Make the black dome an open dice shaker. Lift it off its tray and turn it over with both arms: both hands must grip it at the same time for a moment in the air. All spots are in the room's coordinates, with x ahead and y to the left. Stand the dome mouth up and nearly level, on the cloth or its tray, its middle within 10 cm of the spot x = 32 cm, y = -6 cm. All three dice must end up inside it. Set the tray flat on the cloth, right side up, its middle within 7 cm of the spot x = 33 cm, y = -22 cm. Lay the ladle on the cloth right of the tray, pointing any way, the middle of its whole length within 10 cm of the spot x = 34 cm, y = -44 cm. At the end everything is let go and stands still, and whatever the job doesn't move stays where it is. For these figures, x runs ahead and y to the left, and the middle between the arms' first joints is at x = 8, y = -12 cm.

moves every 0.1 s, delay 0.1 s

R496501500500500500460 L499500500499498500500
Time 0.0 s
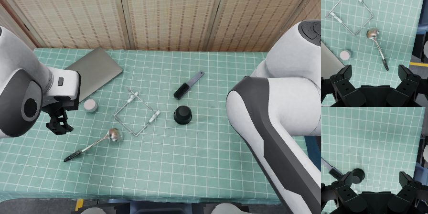C566 R561644309498600501504501400083e566559190 L435644306501600499510499401085e441558187

R492503500500499500460 L497500500498496500500
R481506499500498500460 L494500500495491500500
R474508499500498500467 L492500500493487500500
R468510498500498500476 L491499500491485499500
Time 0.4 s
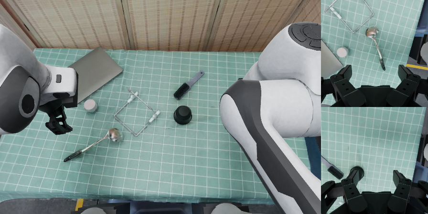C566 R555645309498600501507501400055e566559191 L432644306502600494522493403085e442556191

R467511499500498500485 L491499500491484499500
R466512499500498500494 L491499500491483499500
R466511499500498499500 L491499501491483499500
R466511499501497499500 L491499500491483499500
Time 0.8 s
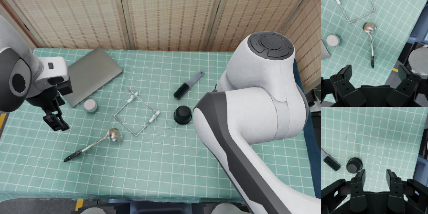C566 R539650308499600501511501401040e566557194 L427644305507598481548480415085e443553200

R465511498 L490499500491483499500
R465512498500498500500 L491499500491483499500
R466512499499497500500 L492499500491483499500
R466511500 L491499501491483499500
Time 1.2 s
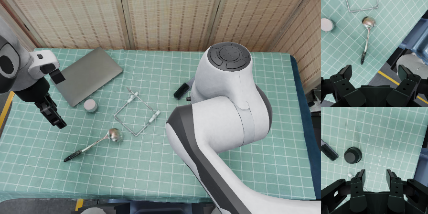C566 R527654306500600501515501401040e566556198 L424644304513595472566470431085e442551208

R466511499500498500500 L491499500491483499500
R466512498501497500500 L490499500491483499500
R466512498501497500500 L491499501491483499500
R467512499500498500500 L491499501491483499500
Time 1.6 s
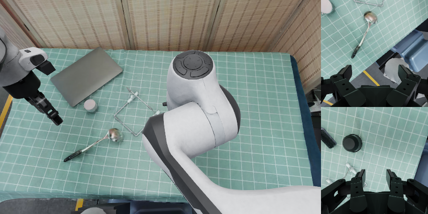C566 R513659305500600502519502402040e563553205 L419644304522591465580462454085e440550216

R466512499499498500500 L491499501491483499500
R465512499500497500500 L491499500491484499500
R466513499500497500500 L491499500491483499500
R467513499500497499500 L491499501491483499500
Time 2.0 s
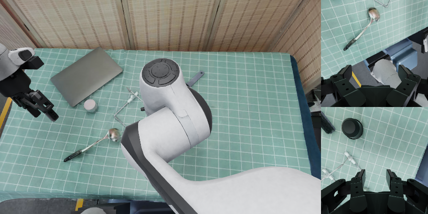C566 R499664304500600502523502403040e559551214 L415644303533586460588457481085e437550223

R468513500500497499500 L491499501491483498500
R467513500500497499500 L491499501491483498500
R467513499500497499500 L491499501491483499500
R467514499501497499500 L491499501491483499500
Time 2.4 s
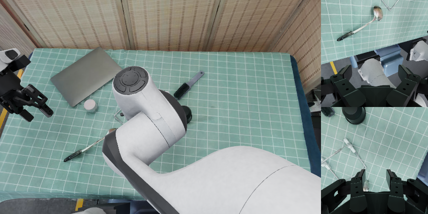C566 R486670303501600501528501404040e554551224 L411644302545580459589455510085e433551229

R467514500501497500500 L491499501491483499500
R468515499500497500500 L490500501491483499500
R468515499500497499500 L490500501491483499500
R467515500500497499500 L492498502492483499500
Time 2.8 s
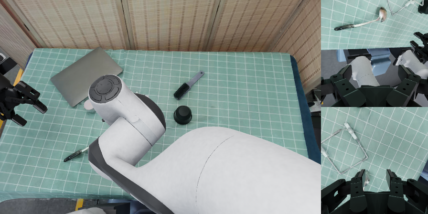C566 R471676302502600502533501406040e548553237 L406644302557574463581458541085e430552234

R467516499501496499500 L491498502492483499500
R468516500501496499500 L491499501491483499500
R468516499501496499500 L490500501491483498500
R468517499500496499500 L490500502491483498500
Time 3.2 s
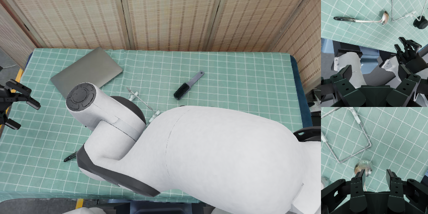C566 R459682301503600503538502408040e543556248 L403644302565569468569463562085e427552236

R469517500500496499500 L490499502491483499500
R470519500500496499500 L491499501492483499500
R470519500500496499500 L491499501492483499500
R473519500501496499500 L492499501492484499500
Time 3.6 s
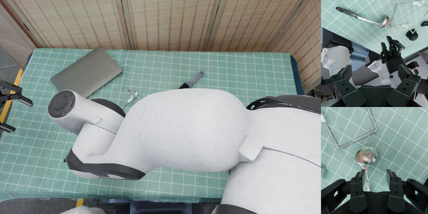C566 R447690301503600503544501410040e535562259 L399644302573565478550472582085e424553237

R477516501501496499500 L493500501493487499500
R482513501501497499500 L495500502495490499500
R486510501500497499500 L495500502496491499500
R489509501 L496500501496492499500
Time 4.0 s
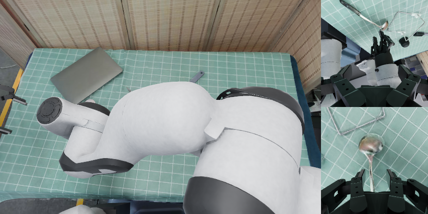C566 R439695300504600504549501413040e529568264 L396643302576563485535479591085e423553237

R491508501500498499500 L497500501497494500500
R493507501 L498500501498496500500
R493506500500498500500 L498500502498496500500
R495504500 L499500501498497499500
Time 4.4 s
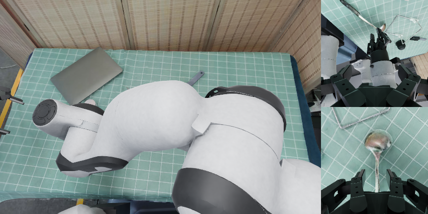C566 R435698300504600503551501414040e526571266 L395643302577562488528483594085e422553237

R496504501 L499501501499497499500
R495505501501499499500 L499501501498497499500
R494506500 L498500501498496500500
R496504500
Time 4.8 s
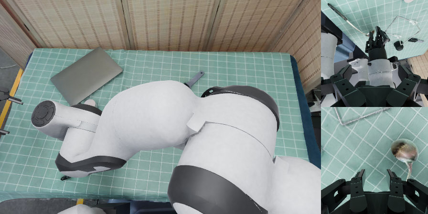C566 R434700300505600504552501415040e525572267 L394643302578561490524485596085e422553237

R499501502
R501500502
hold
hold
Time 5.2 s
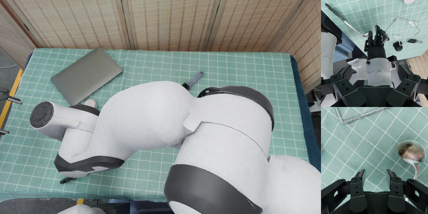C566 R433700300505600504552501415040e524573268 L394643302578561490523485596085e422553237

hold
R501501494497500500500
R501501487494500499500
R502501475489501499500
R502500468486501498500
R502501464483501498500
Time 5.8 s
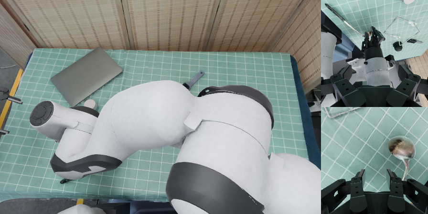C566 R434700291507599491552489415040e525573269 L394643302578561491523485596085e422553237

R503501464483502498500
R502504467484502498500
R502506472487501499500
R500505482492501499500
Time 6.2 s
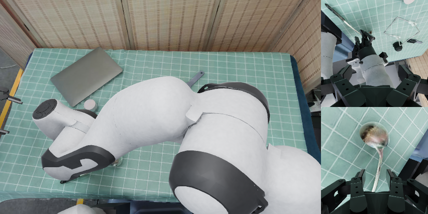C566 R436702277510595470549469419040e525575272 L394643302578561491523485596085e422553237

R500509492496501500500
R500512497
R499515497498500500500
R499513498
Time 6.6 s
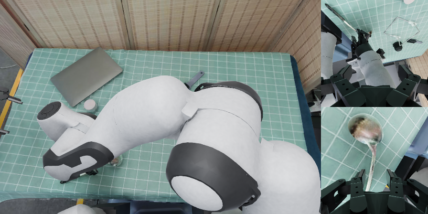C566 R436707274510593465548465420040e524578274 L394643302578561491523485596085e422553237

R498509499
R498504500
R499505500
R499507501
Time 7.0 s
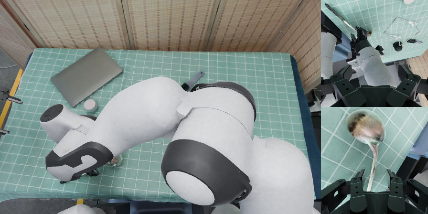C566 R436709274511593465549465420040e523580275 L394643302578561491523485596085e422553237

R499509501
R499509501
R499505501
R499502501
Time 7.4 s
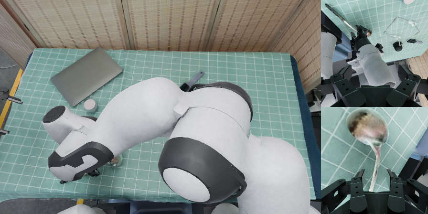C566 R436712274511593465548465420040e522581275 L394643302578561491523485596085e422553237

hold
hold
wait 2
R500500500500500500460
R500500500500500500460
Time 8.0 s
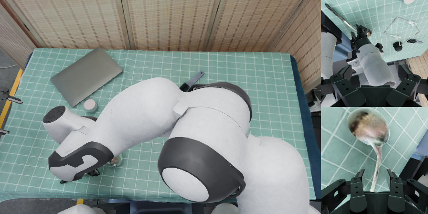C566 R436712274510593465548465420036e522581276 L394643302578561491523485596085e422553237

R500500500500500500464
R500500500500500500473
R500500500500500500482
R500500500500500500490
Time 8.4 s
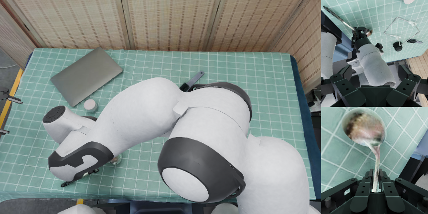C566 R436712274510593466548465420009e522581276 L394643302578561491523485596085e422553237

R500500500499500500492
R500500500500500500492
R500500500500500500492
R500495500
R500491500
R503481500499502500492
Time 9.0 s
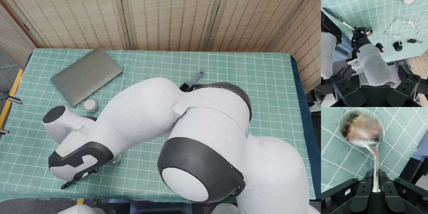C566 R436711274510593466548465420009e523580275 L394643302578561491523485596085e422553237

R508474500499504500492
R517474502500506500492
R524477501500506500492
R530484501500506500492 L504501501
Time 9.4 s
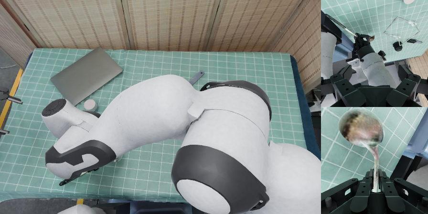C566 R441701275508593465542465416009e529573271 L394643302578561491523485596085e422553237

R533489503500506501492 L508503502
R536493504500505501492 L518505504499498500500
R536495503499504501492 L525507506499497500500
R535497504500504500492 L532509507499497500500
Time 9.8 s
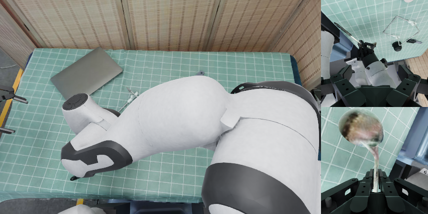C566 R455698277505593464536465414009e537565265 L401645304579561492521486597085e424553235

R534498504500504500492 L533510508498496500500
R535499503500504501492 L533510508498496500500
R535499503500505501492 L533509508499496500500
R536499504500505500492 L534509507499497500500
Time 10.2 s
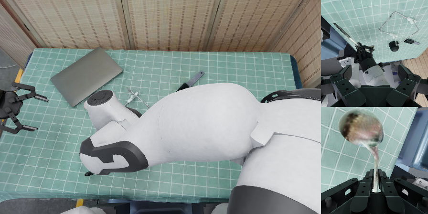C566 R470697280502593464530465411009e543559258 L415649307579561494516489598085e428551231

R535499504500504500492 L534509508499497500500
R534499504500505501492 L533510508498496500500
R536499504500505501492 L533509508498496500500
R536500504500505500492 L534509508499497500500
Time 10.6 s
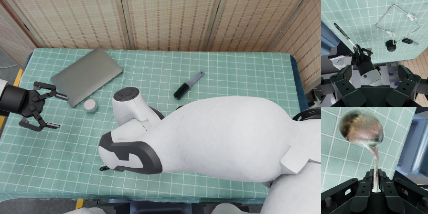C566 R484697282500593463524465410009e547555250 L429653310580560497511491599085e432551228

R535499504500505500492 L533509509499497500500
R534499505500505500492 L533509509498496500500
R536499504500504500492 L533509508498496500500
R536499504500504500492 L534509508499496500500
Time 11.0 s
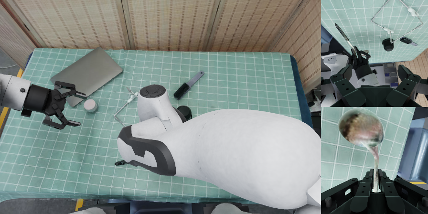C566 R499697284498593464517465408009e550553242 L443656314580560499506494600085e435550227

R535499504500505501492 L534509508499497500500
R535499504500505501492 L533509508499497500500
R535500504500505500492 L533509509498496500500
R535500504500505500492 L534509509498496500500
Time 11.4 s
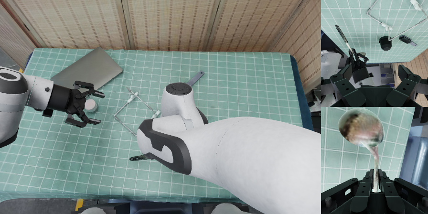C566 R513697286495593464510465407009e552552236 L457660317580560502501496600085e437550226

R536499504500504500492 L534509508499497500500
R536499504500504500492 L533509509499497500500
R536499504500505500492 L533509510499496500500
R536500505500505500492 L531509509499497500500
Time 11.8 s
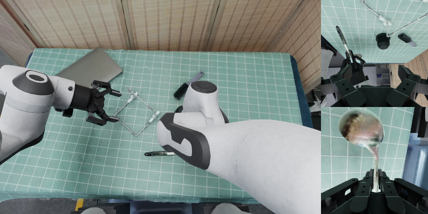C566 R528697289492593465503465406009e554551233 L471664321580560504496499600085e439550227

R536499505499504500492 L529508508499497500500
R536499505499504500492 L519506506
R535499504500504500492 L512505505499499500500
R536500504500504499492 L505502503
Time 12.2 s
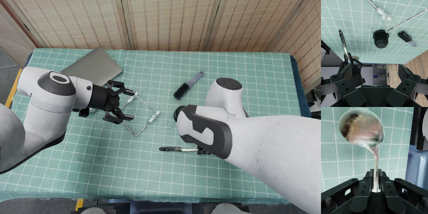C566 R542697291489593465497465406009e556551233 L479666323579561506492500600085e440551229

R536500504500504499492 L502500502
R536501505500504500492
R536503505500504500492
R535506505500504500492
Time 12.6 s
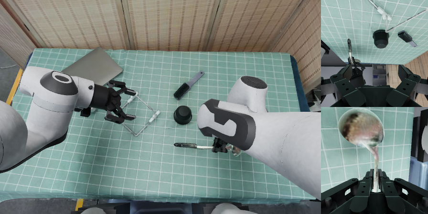C566 R557698293487593466491465407009e559551235 L480666323579561506492501600085e440551230

R533507506500504500492
R520505503
R516509502499503500492
R513512502500504499492
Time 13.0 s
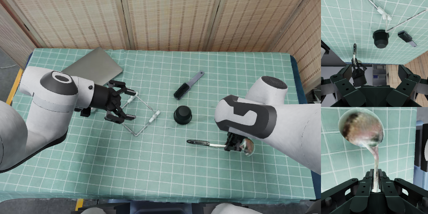C566 R567701295485593467485465408009e563551241 L480666323579561506492500600085e440551230

R517514502500504500492
R512513502500503500492
R505510502
R503510501500502499492
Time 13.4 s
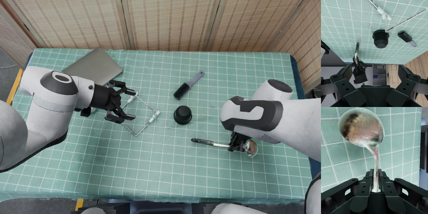C566 R571705296484593468482465408009e566552246 L480666323579561506493500600085e440551230

R503509500
R504508500
R503505500
R502505500
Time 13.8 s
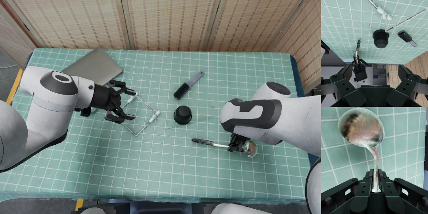C566 R572709296484593468480465408009e568553249 L480666323579560506493500600085e440551230

R501506500500501500492
R501508500
R501505500
hold
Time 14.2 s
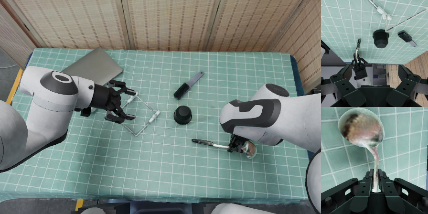C566 R572711296483593468479465409009e569554252 L480666323579560506493500600085e440551230

hold
hold
hold
hold
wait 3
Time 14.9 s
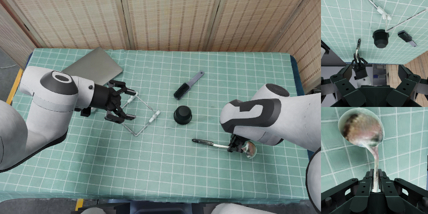C566 R572711296483593468479465409009e569554252 L480666323579560506493500600085e440551230

R500500500500500500540
R500500500500500500540
R500496500500500500540
R499492500500501500540
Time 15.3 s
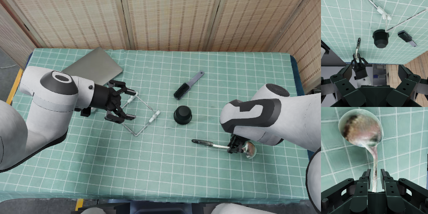C566 R573711296483593468479465409028e568554250 L480666323579560506493500600085e440551230

R498485501501504499540
R496481502501507498540
R492479505502511497540
R488481509503515496532
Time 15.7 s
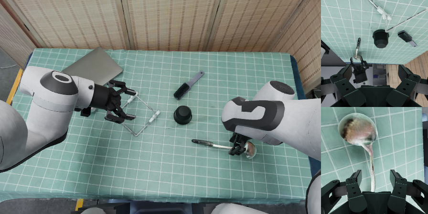C566 R572703297483594471469467411061e565552243 L480666323579560506493500600085e440551230

R481485513504516495524
R477488515504515495515
R474492519503514495507
R474494520503513496500
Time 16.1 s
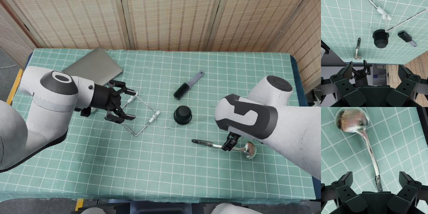C566 R562697304485597481446476420085e560551236 L480666323579560506493500600085e440551230

R474497522503512497500
R473498522503511497500
R473501521502510497500
R473501522502510497500
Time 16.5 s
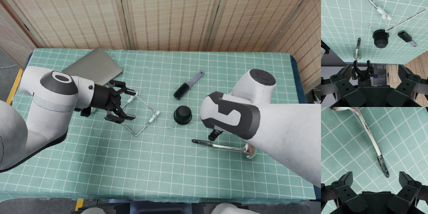C566 R553696311487598486434481428085e559551238 L480666323579560506493500600085e440551230

R473501522502510497500
R473501522502510497500
R473502522502509497500
R473503522502509497500
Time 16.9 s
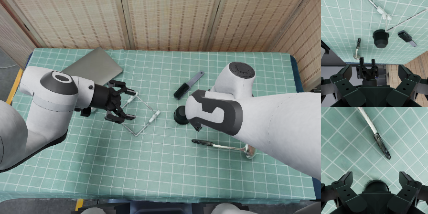C566 R542696320490599491423486437085e558552243 L480666323579560506493500600085e440551230

R474503522502510497500
R476502520502509497500
R484502513501505498500
R488503511501506498500
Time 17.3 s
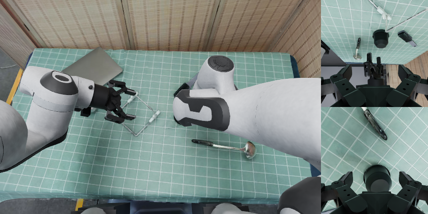C566 R532696327493600494416491446085e559554250 L480666323579560506493500600085e440551230

R489503510502508498500
R486503511502507498500
R488503508501506498500
R494502506501503499500
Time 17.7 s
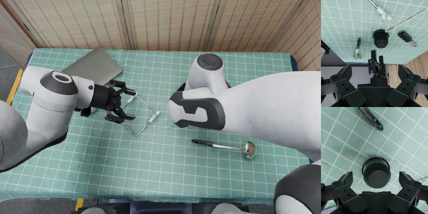C566 R528697331495600497411495455085e558555253 L480666323579560506493500600085e440551230

R496503505501504499500
R495503504501506499500
R493504505501506498500
R492503506501506498500
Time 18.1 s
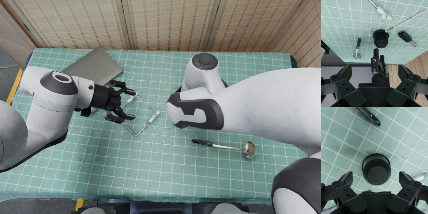C566 R526698332497600499408497461085e558555255 L480666323579560506493500600085e440551230

R495503505501504498500
R497503503501504499500
R497503502501505499500
R498503502501503499500
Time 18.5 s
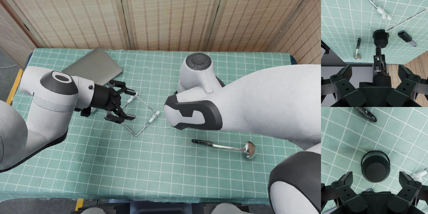C566 R525698333500600500405500468085e558556256 L480666323579560506493500600085e440551230

R498502501
R499501501
R499501501
R498501501
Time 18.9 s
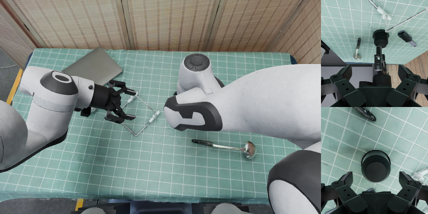C566 R525699333500600501405500468085e558556257 L480666323579560506493500600085e440551230

R498501501
R499501500
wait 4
R500506500
R500511500
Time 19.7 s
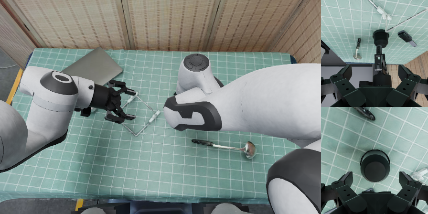C566 R525699333500600501405500468085e558557258 L480666323579560506493500600085e440551230

R500517500
R501517500
R501514501
R500510501
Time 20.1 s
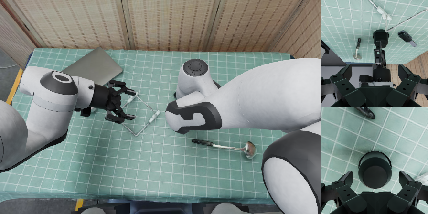C566 R525706333500600500405500468085e558559263 L480666323579560506493500600085e440551230

R500508501
R500505501
R500505501
R500506501
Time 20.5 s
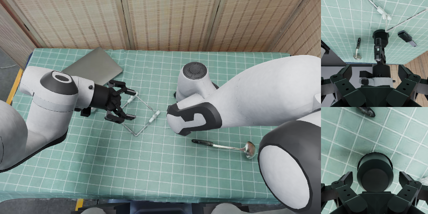C566 R525709333500600501405500468085e558560266 L480666323579560506493500600085e440551230

R500508500
R500508501
R500503502
R500500501
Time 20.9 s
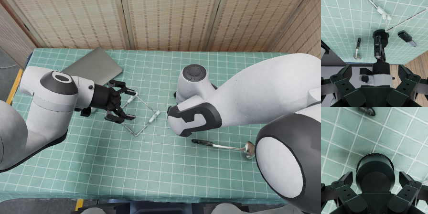C566 R525711333500600501405500468085e558561268 L480666323579560506493500600085e440551230

hold
hold
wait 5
R500500500500500500460
R500500500500500500460
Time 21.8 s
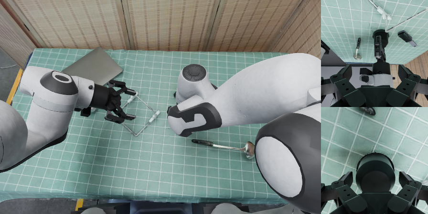C566 R525711333500600501405500468082e558561268 L480666323579560506493500600085e440551230

R500500500500500500460
R500500500500500500460
R500501500500500500460
R499501500500500500460
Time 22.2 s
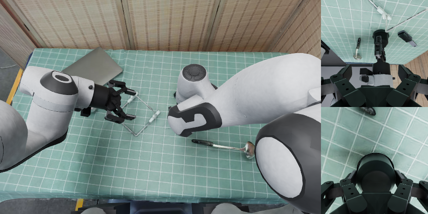C566 R525711333500600501405500468067e558561268 L480666323579560506493500600085e440551230

R499501500500500500460
R499497500
R499492500
R499483500500501503490
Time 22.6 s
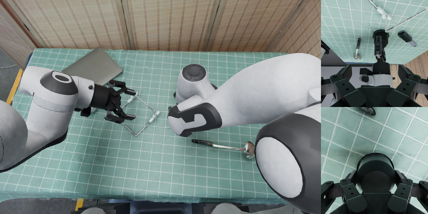C566 R525710333500600501405500468067e559560266 L480666323579560506493500600085e440551230

R500476500499501505490
R499475498498502510490
R496477497497503513490
R492480497497504517490
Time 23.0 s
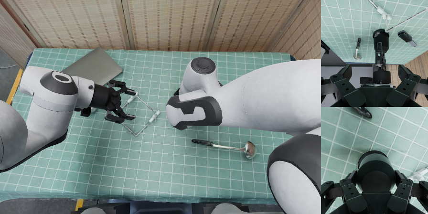C566 R524701333488599499405488472067e560557259 L480666323579560506493500600085e440551230

R490480496497504518490
R485480495497504519490
R483480494497504519490
R480481494497504519490 L503502500
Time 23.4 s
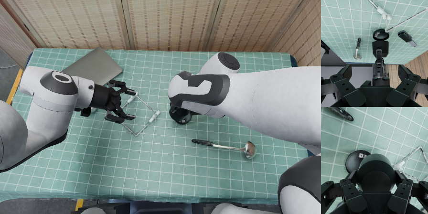C566 R519694331463593495409463479067e560555254 L480666323579560506493500600085e440551231

R479482494497504519490 L506504501
R478483493498504519490 L513510501
R477483493498504518490 L518514502
R479485493498504517490 L521516502
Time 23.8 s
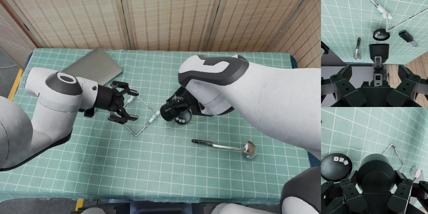C566 R510687328439579494422439487067e560554251 L484670323580560505493501600085e441551233

R482488494498503514490 L519514502
R487491496499503512490 L514511502
R489493497499502509490 L511509501
R490493498500502508490 L509507501
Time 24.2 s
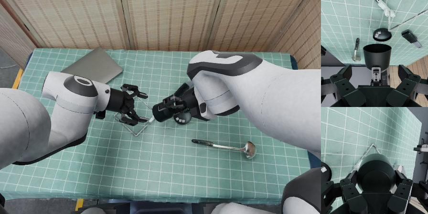C566 R504683325427568494433426493067e560554251 L491675324580560505493501600085e441552238

R492494499500502506490 L508506501
R494495499500502506490 L507505501
R495496499500501505490 L506505501
R496496500500501504490 L504503501
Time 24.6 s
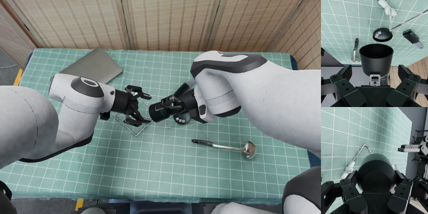C566 R501681325421562495439421495067e560554251 L494677324580560505493501600085e442552240

R496497500500501503490 L504503501
R495496499500501504490 L505504501
R495496499500501504490 L505504501
R498498500 L503503501
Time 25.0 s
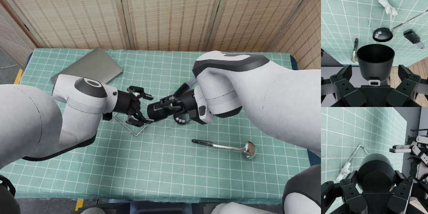C566 R499680324419558496442419496067e561554251 L496678324580560505493501600085e442553241

hold
hold
hold
hold
hold
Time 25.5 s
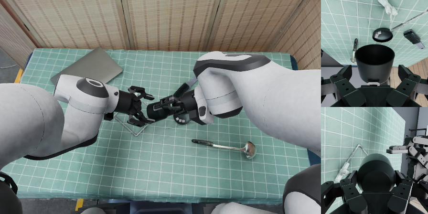C566 R499680324418558496442418496067e561554251 L496678324580560505493501600085e442553242

hold
hold
L503503500
L506506500
L507508500
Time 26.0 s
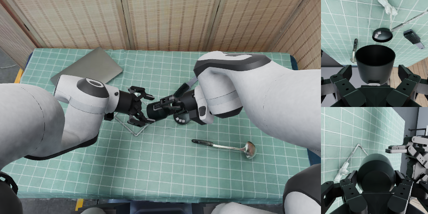C566 R499680324418558496443418496067e561554251 L497679324579560506493500600085e442553242

L505505501
L504502502
L505503502
L507505501
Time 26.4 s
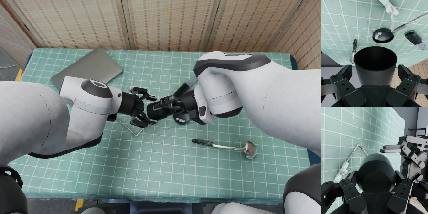C566 R499680324418558496443418496067e561554251 L498681324579560506493500600085e442554244

L507506501
L504503501
hold
hold
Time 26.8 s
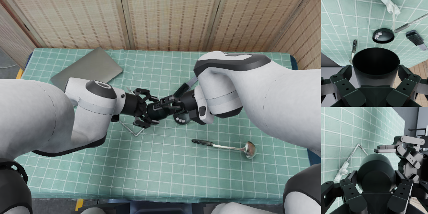C566 R499680324418558496443418496067e561554251 L500683324579560506493500600085e443554246

hold
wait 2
L500500500500500500460
L500500500500500500460
L500500500500500500460
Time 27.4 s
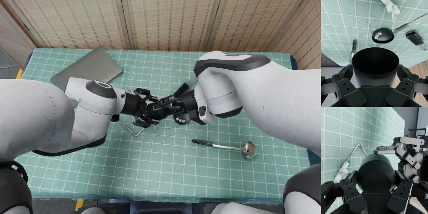C566 R499680324418558496443418496067e561554251 L500682324579560506493500600072e443554246

L500500500500500500460
L500500500500500500460
L500500500500500500460
L500500500500500500460
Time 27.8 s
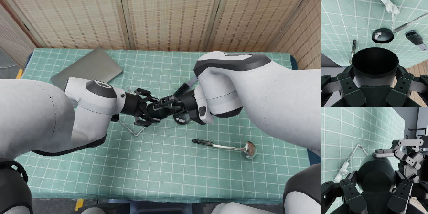C566 R499680324418558496443418496067e561554251 L500682325579560506493500600070e443554246

hold
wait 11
R500500500500500500514
R500499500500500500514
R500499500500500500514
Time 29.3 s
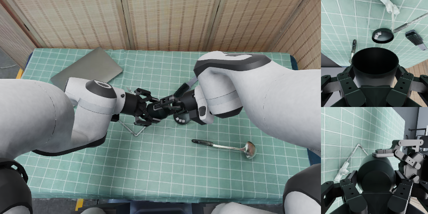C566 R499680324418557496443418496072e561554251 L500682324579560506493500600070e443554246

R501500500500500500508
R506500500
R509498500
R514493500498502500500
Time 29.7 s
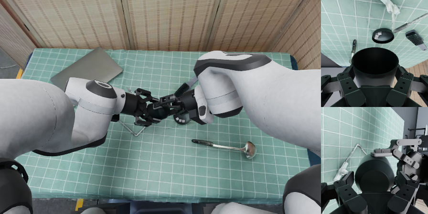C566 R501679325418557497443418498080e561553250 L500683324579561506493500600070e443554246

R516489500495504500500
R517491500491507500500 L500499498502501498490
R515493501488509501500 L500499496504503496490
R514499501487510501500 L501499492507506491490
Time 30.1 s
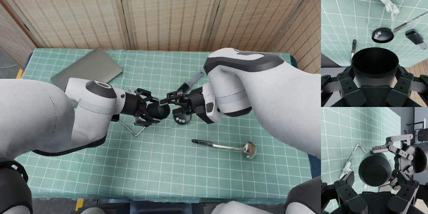C566 R506675325417556498444418513080e561553247 L500682324581558506495498600070e442554247

R514500502486511501500 L500500490508508489490
R513503503486512501500 L500500490510508487490
R512505504486511501500 L500500489512508486490
R512509506486511501500 L501498488512507486490
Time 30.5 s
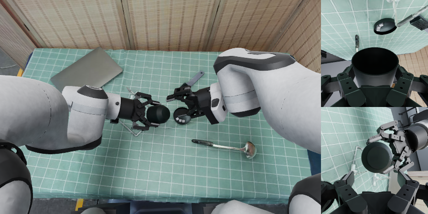C566 R511676327416555501450423539080e562553248 L501682320590543503505482598070e440556251

R512511508486512501500 L500499488512507486490
R512513509486512501500 L500498489513507486490
R511515508486512501500 L501499489513506486490
R509516509486511501500 L500500489513505486490
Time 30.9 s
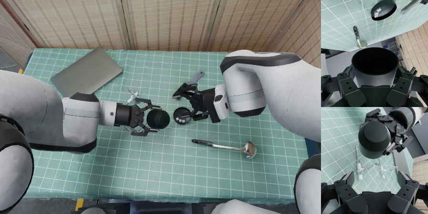C566 R515681330416554505460433563080e566555253 L501681315597524501509463592070e436560259

R509516509487511501500 L500499489513505486490
R509515509487512501500 L499499489514504486490
R510515509486512501500 L500499489514504487490
R509516508486512501500 L500499492516503490490
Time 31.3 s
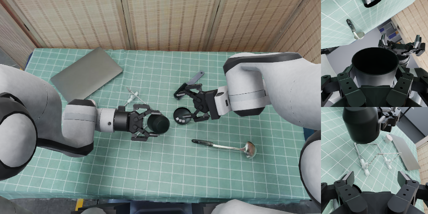C566 R519687333416554508474448581080e570557260 L502681310600505498504443582070e432565267

R509516510486512501500 L500499495518502493490
R509516509486512501500 L499498498520501496490
R509515509487511501500 L500499498521501498490
R509516509487511501500 L500500499526500498490
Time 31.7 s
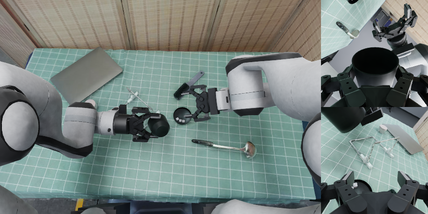C566 R523693337417555512491466594080e574561265 L502681310600499497501421562070e430567271

R509516508486512501500 L500500499532500498490
R508515508487511500500 L500500498535500498490
R507512507489509500500 L500500498533500498490
R505510506492507500500 L500500498526501498490
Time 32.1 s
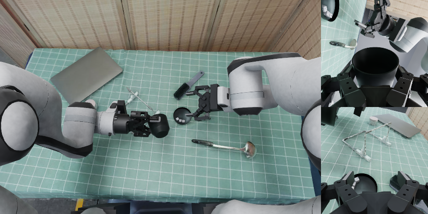C566 R526699341419557514507485599080e576564270 L502680310600499496499401517070e430567271

R505509504493506500500 L500500499523500499490
R505508504494505500500 L500500499522500499490
R504507504495504500500 L500500499521500499490
R504507504495504500500 L500499499520500498490
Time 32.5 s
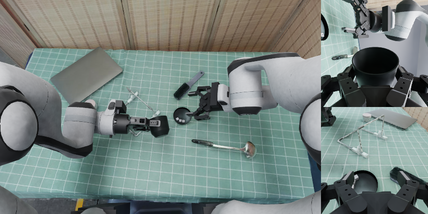C566 R527701342420558516515494599080e577565272 L502680310600499496498401483070e430567271

R502505502497503500500 L500499499512500499490
R502504501497502500500 L500500499520500498490
R503505502496503500500 L501500499533501498490
R503504502497502500500 L500500499532501498490
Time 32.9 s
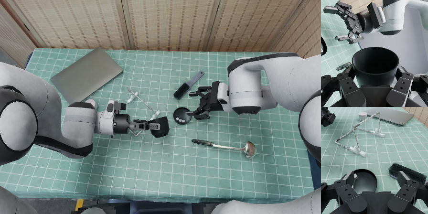C566 R528703343420558516520500598080e578566273 L502680311600499495496416446070e429567271

R501503501 L500500499527500498490
L500500498518500499490
L500500498511500499490
Re495499501 L500500499505500500490
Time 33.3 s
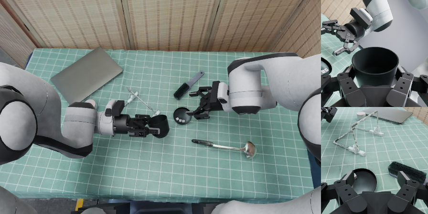C566 R528704343420558516520500598080e578567274 L502680311600499495495432427070e429568271

Re495499501
hold
hold
hold
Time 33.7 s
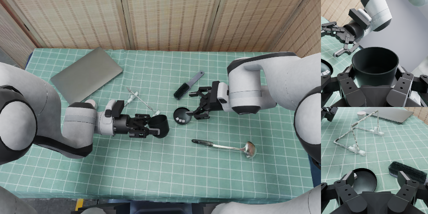C566 R529704343420558516520500598080e577566274 L502680311600499495496432427070e429567271

hold
hold
hold
hold
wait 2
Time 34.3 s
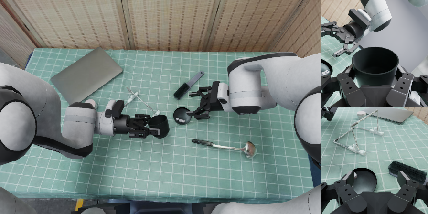C566 R529704343420558516520500598080e577567274 L502680310600499495496432427070e429567271

R499503500500500500460
R497506501500500500460
R494512501500500500460
R494516503500500500460
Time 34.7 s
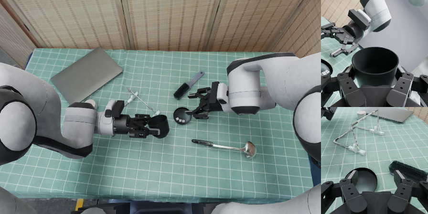C566 R527706343420558516520500598059e577568276 L502680310600499495496432427070e429567271

R495513502500500500460
R498510502501500500465
R498508502501500500473
R498509501500500500482
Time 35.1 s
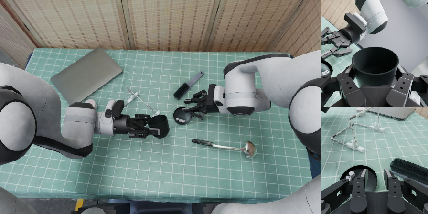C566 R526710344420558516520499598023e578571279 L502680310600499495496432427070e429567271

R498509501500500500491
R499506501
R499506501e496503505
R499507501e496504506
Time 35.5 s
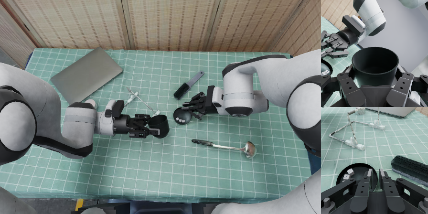C566 R526713344420558516520499598014e578573282 L502680310600499495496432427070e429567271

R498506502
R499503501
hold
hold
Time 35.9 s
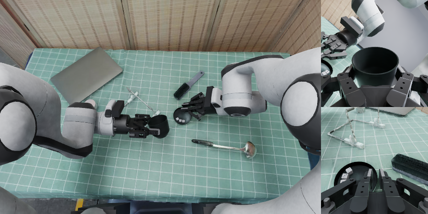C566 R525714344420558516520499598014e577574283 L502680310600499495496432427070e429567271

hold
R500501500500500500486
R500501500500500500486
R500500500500500500490
hold
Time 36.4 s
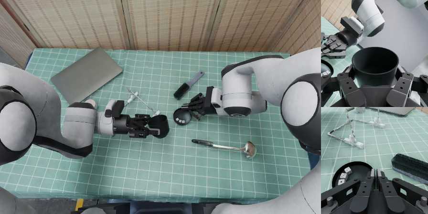C566 R525715344420558516520499598004e577573282 L502680310600499495496432427070e429567271

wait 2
R500496500
R500492500
R498481500502498500497
R495473500504496500497
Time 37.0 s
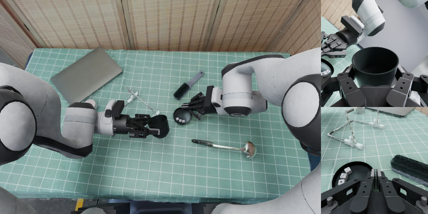C566 R525712344420558517519498598004e577571280 L502680310600499495496432427070e429567271

R493467500508494501497
R491466499510493501497
R491466499511493502497
R491466499510493501497
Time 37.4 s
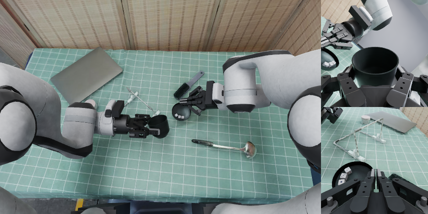C566 R521698345418554517510484598004e574565272 L502680310600499495496432427070e429567271

R490466500511492501497
R490466499511492501497
R489466499511492502497
R490467498511492502497
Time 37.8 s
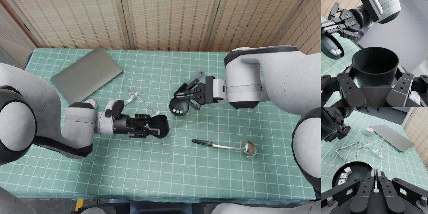C566 R517684345415550516499468595004e570559263 L502680310600499495496432427070e429567271

R487468497511492501497
R485469496512492501497
R481471494512491501497
R480473493512492502497
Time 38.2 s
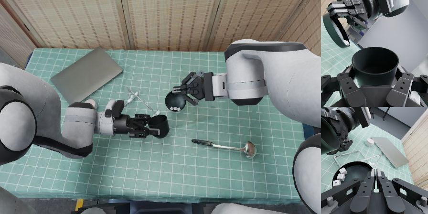C566 R510670343412545513487450585004e565555255 L502680310600499495496432427070e429567271

R477476492512492502497
R475477490512492501497
R473480488512492501497
R472481487512492501497
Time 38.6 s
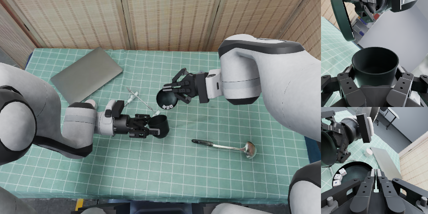C566 R501662340410542510479437574004e562553249 L502680310600499495496432427070e429567271

R475486485512493502497
R477487484513494502497
R485491482514496504497
R490493481515497505497
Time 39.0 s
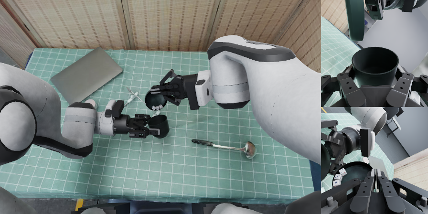C566 R491657333408537509475423558004e558552243 L502680310600499495496432427070e429567271

R498497482516499507497
R500498484514500507497
R502499488511500505497
R501498490508500504497
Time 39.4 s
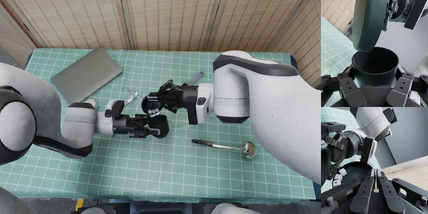C566 R491657327405527515481411541004e557551239 L502680310600499495496432427070e429567271

R501497493507500503497
R502499492506500503497
R502499492506500503497
R501497495505500503497
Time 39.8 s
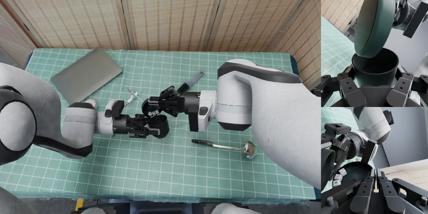C566 R492657324404521517485407532004e557551238 L502680310600499495496432427070e429567271

R501498495504500502497
R501498495505500502497
R501498496503500502497
R501499497
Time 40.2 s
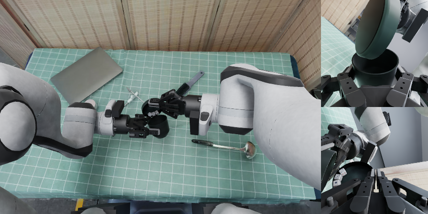C566 R492657322403519518487405528004e557551238 L502680310600499495496432427070e429567271

R500498500
R499497500
R499498500
R500498500
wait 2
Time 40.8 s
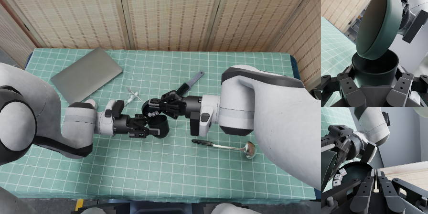C566 R492656322403518518487405528004e557551238 L502680310600499495496432427070e429567271

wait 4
R501500498503500501497
R502500496505500502497
R505500493509501505497
R506501491513501506497
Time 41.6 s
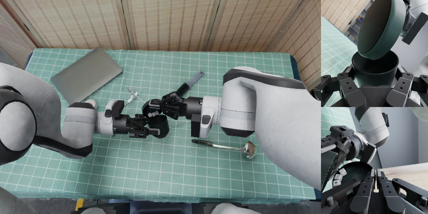C566 R493656320403512519491402518004e558551240 L502680310600499495496432427070e429567271

R508502490516501507497
R508502489517500507497
R507501490516500508497
R506503489516500507497
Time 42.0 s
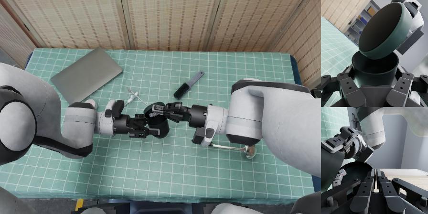C566 R496656316402499520500400497004e562552245 L502680310600499495496432427070e429567271

R506503489516500507497
R506503489515500507497
R505504491514500506497
R505505493513500506497
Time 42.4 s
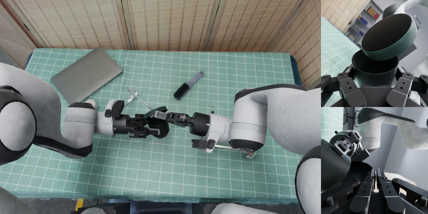C566 R498658311403485519510404475004e568556256 L502680310600499495496432427070e429567271

R503504493512500505497
R504503493511500505497
R503503495508500504497
R502501498505500503497
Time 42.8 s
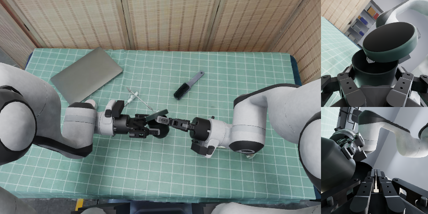C566 R499659308404476516516409461004e572560264 L502680310600499495496432427070e429567271

hold
hold
R500499502498500499497
R499498503496500498497
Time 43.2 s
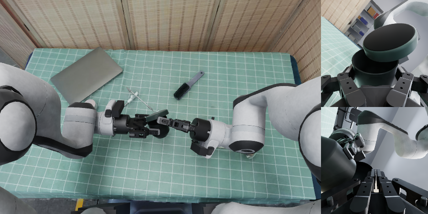C566 R499659308404475515517410461004e573560265 L502680310600499495496432427070e429567271

R497496508492501496497
R494495511488501494497
R493495514485500493497
R493494515484500493497
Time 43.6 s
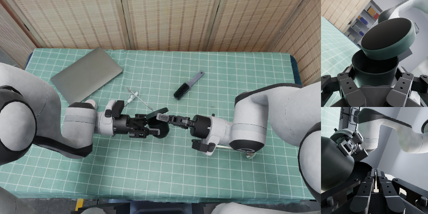C566 R498657312403485518510403476004e568556256 L502680310600499495496432427070e429567271

R495495516483501493497 L501503497
R496496516483501492497 L501506494
R496497516484500492497 L500511488503501500490
R497498518484500493497 L498514484506502501490
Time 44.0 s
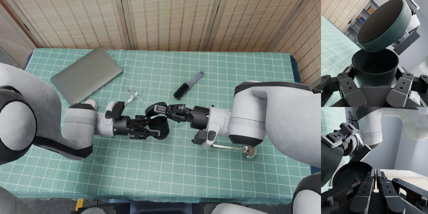C566 R496655319402503520498400504004e561552244 L502682307600500493495434425070e429568271

R498501517483500493497 L492514481510504503490
R499502515483500492497 L487513479514505504490
R500503511484500492497 L482510479516505504490
R502505508484500493497 L480508479516505504490
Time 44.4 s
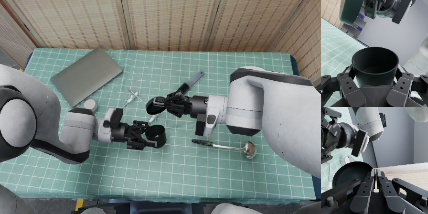C566 R496655324403517519488404525004e559551240 L498687300599506488493448415070e428568271

R506512502483500493497 L480509479516506504490
R509516498483500493497 L481510480517506504490
R512521492484500493497 L483513482517506504490
R515524488485499493497 L484514483516505504490
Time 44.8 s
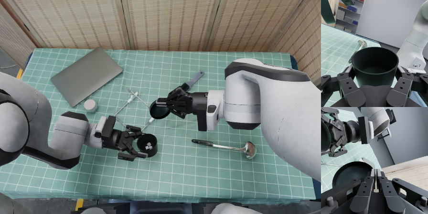C566 R499661323406530513479415548004e558551239 L490691292597517482488470406070e428565268

R516527485485499493497 L487515487516505504490
R516526485485500494497 L491517489517505505490
R516526485485500494497 L495522493515505504490
R516526484485500494497 L497524495512505503490
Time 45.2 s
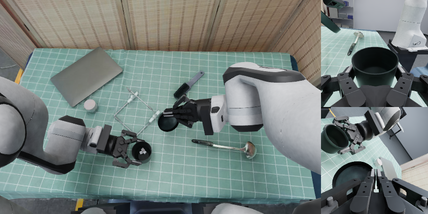C566 R506672316409542505471430566004e560552242 L486698287594528480482492402070e427566268

R516526485485500494497 L499527498507503502490
R515526485485500493497 L500528500504501501490
R514527484484499493497 L501520501
R513527485484499494497 L502514501
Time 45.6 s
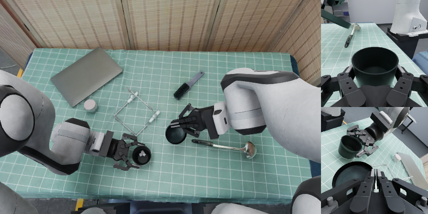C566 R512683310414551494465450580004e563553248 L485708286593531479479498402070e426570273

R511529486485499494497 L501506501
R509530487485500493497 L501503500
R505530487484500493497
R502530488484499493497
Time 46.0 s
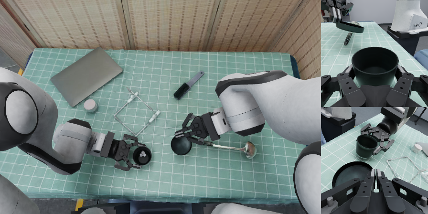C566 R516695303419556482462474589004e567557258 L485709287593531479479498402070e426572276

R501530490486499494497
R500527493489500495497
R499520494492500497497
R499516496494499498497
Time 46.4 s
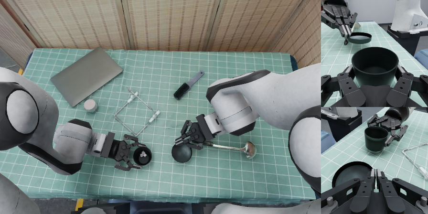C566 R516706299424558471460494591004e570562269 L485710286593531479479498402070e426572276

R499513498496500498497
R499512500497500499497e496508513
R499510499e495506510
R498508500498500500497
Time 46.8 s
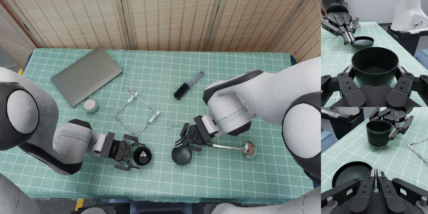C566 R516710298425558468460498591004e570565273 L485710286593531479479498402070e426572276

R498506500
R500507500
R499507500
R499508500
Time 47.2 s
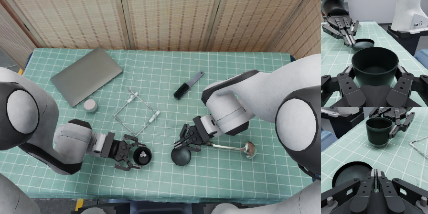C566 R516712298425558468460499592004e570566275 L485710286593531479479498402070e426572276

R499505500
R499502502
hold
hold
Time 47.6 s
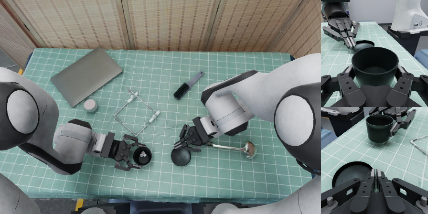C566 R516713298425558468460499592004e570567277 L485710286593531479479498402070e426572276

hold
hold
R499501500500500500514 L500500500500500500515
R499501500500500499511 L500500500500500500515
R500500500500500499509 L500500500500500500515
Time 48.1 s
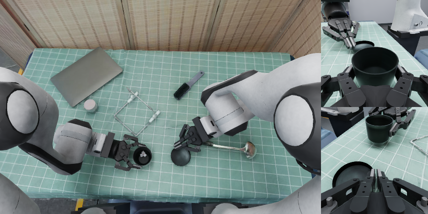C566 R516714298425558468460499592014e570567276 L485710286593531479479498402076e426572276

L500500500500500500509
R501493500 L498495501
R501488500 L496489501
R504474501 L492475502
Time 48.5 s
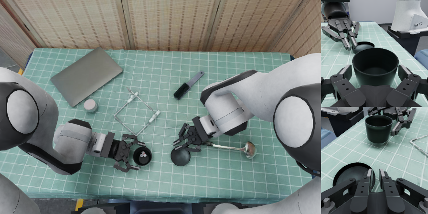C566 R516712298425558468460499592014e569565273 L485708287593531480479499402085e426570273

R507465501 L488466501
R511460502 L486462501
R512462502 L487464500
R509475501 L491475499
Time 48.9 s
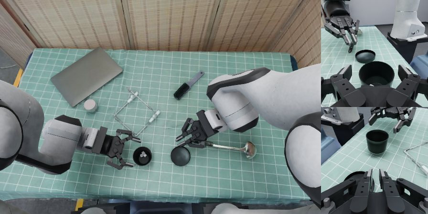C566 R519697300425558468460499592014e567558262 L481694288593530480479499402085e428562263

R506484501 L494483500
R503495499 L497494499
R502498499 L498498499
R502499499 L498500498
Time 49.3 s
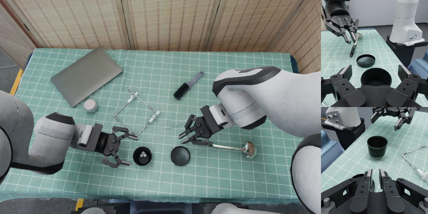C566 R520693301425558468460499592014e566556257 L479690288593530480479499402085e429559257

L498500498
L499499499
hold
hold
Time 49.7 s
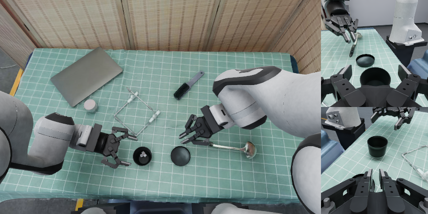C566 R521693300425558468460499592014e566556257 L479690288593531480479499402085e429559257

hold
hold
hold
hold
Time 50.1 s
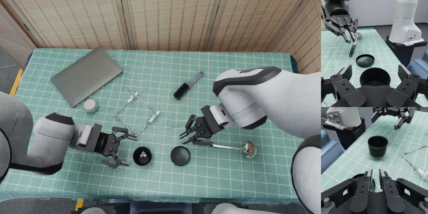C566 R521693300425558468460499592014e566556256 L479690288593531479479498402085e429559256

hold
hold
hold
hold
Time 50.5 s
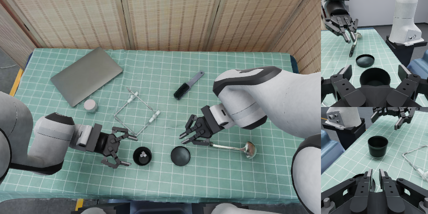C566 R521692300425558468460499592014e566556256 L479690288593531479479498402085e429559256

hold
hold
hold
hold
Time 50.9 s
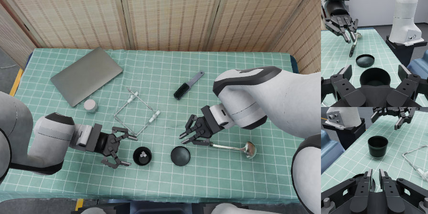C566 R521692300425558468460499592014e566556256 L479690288593531479479499402085e429559256

done
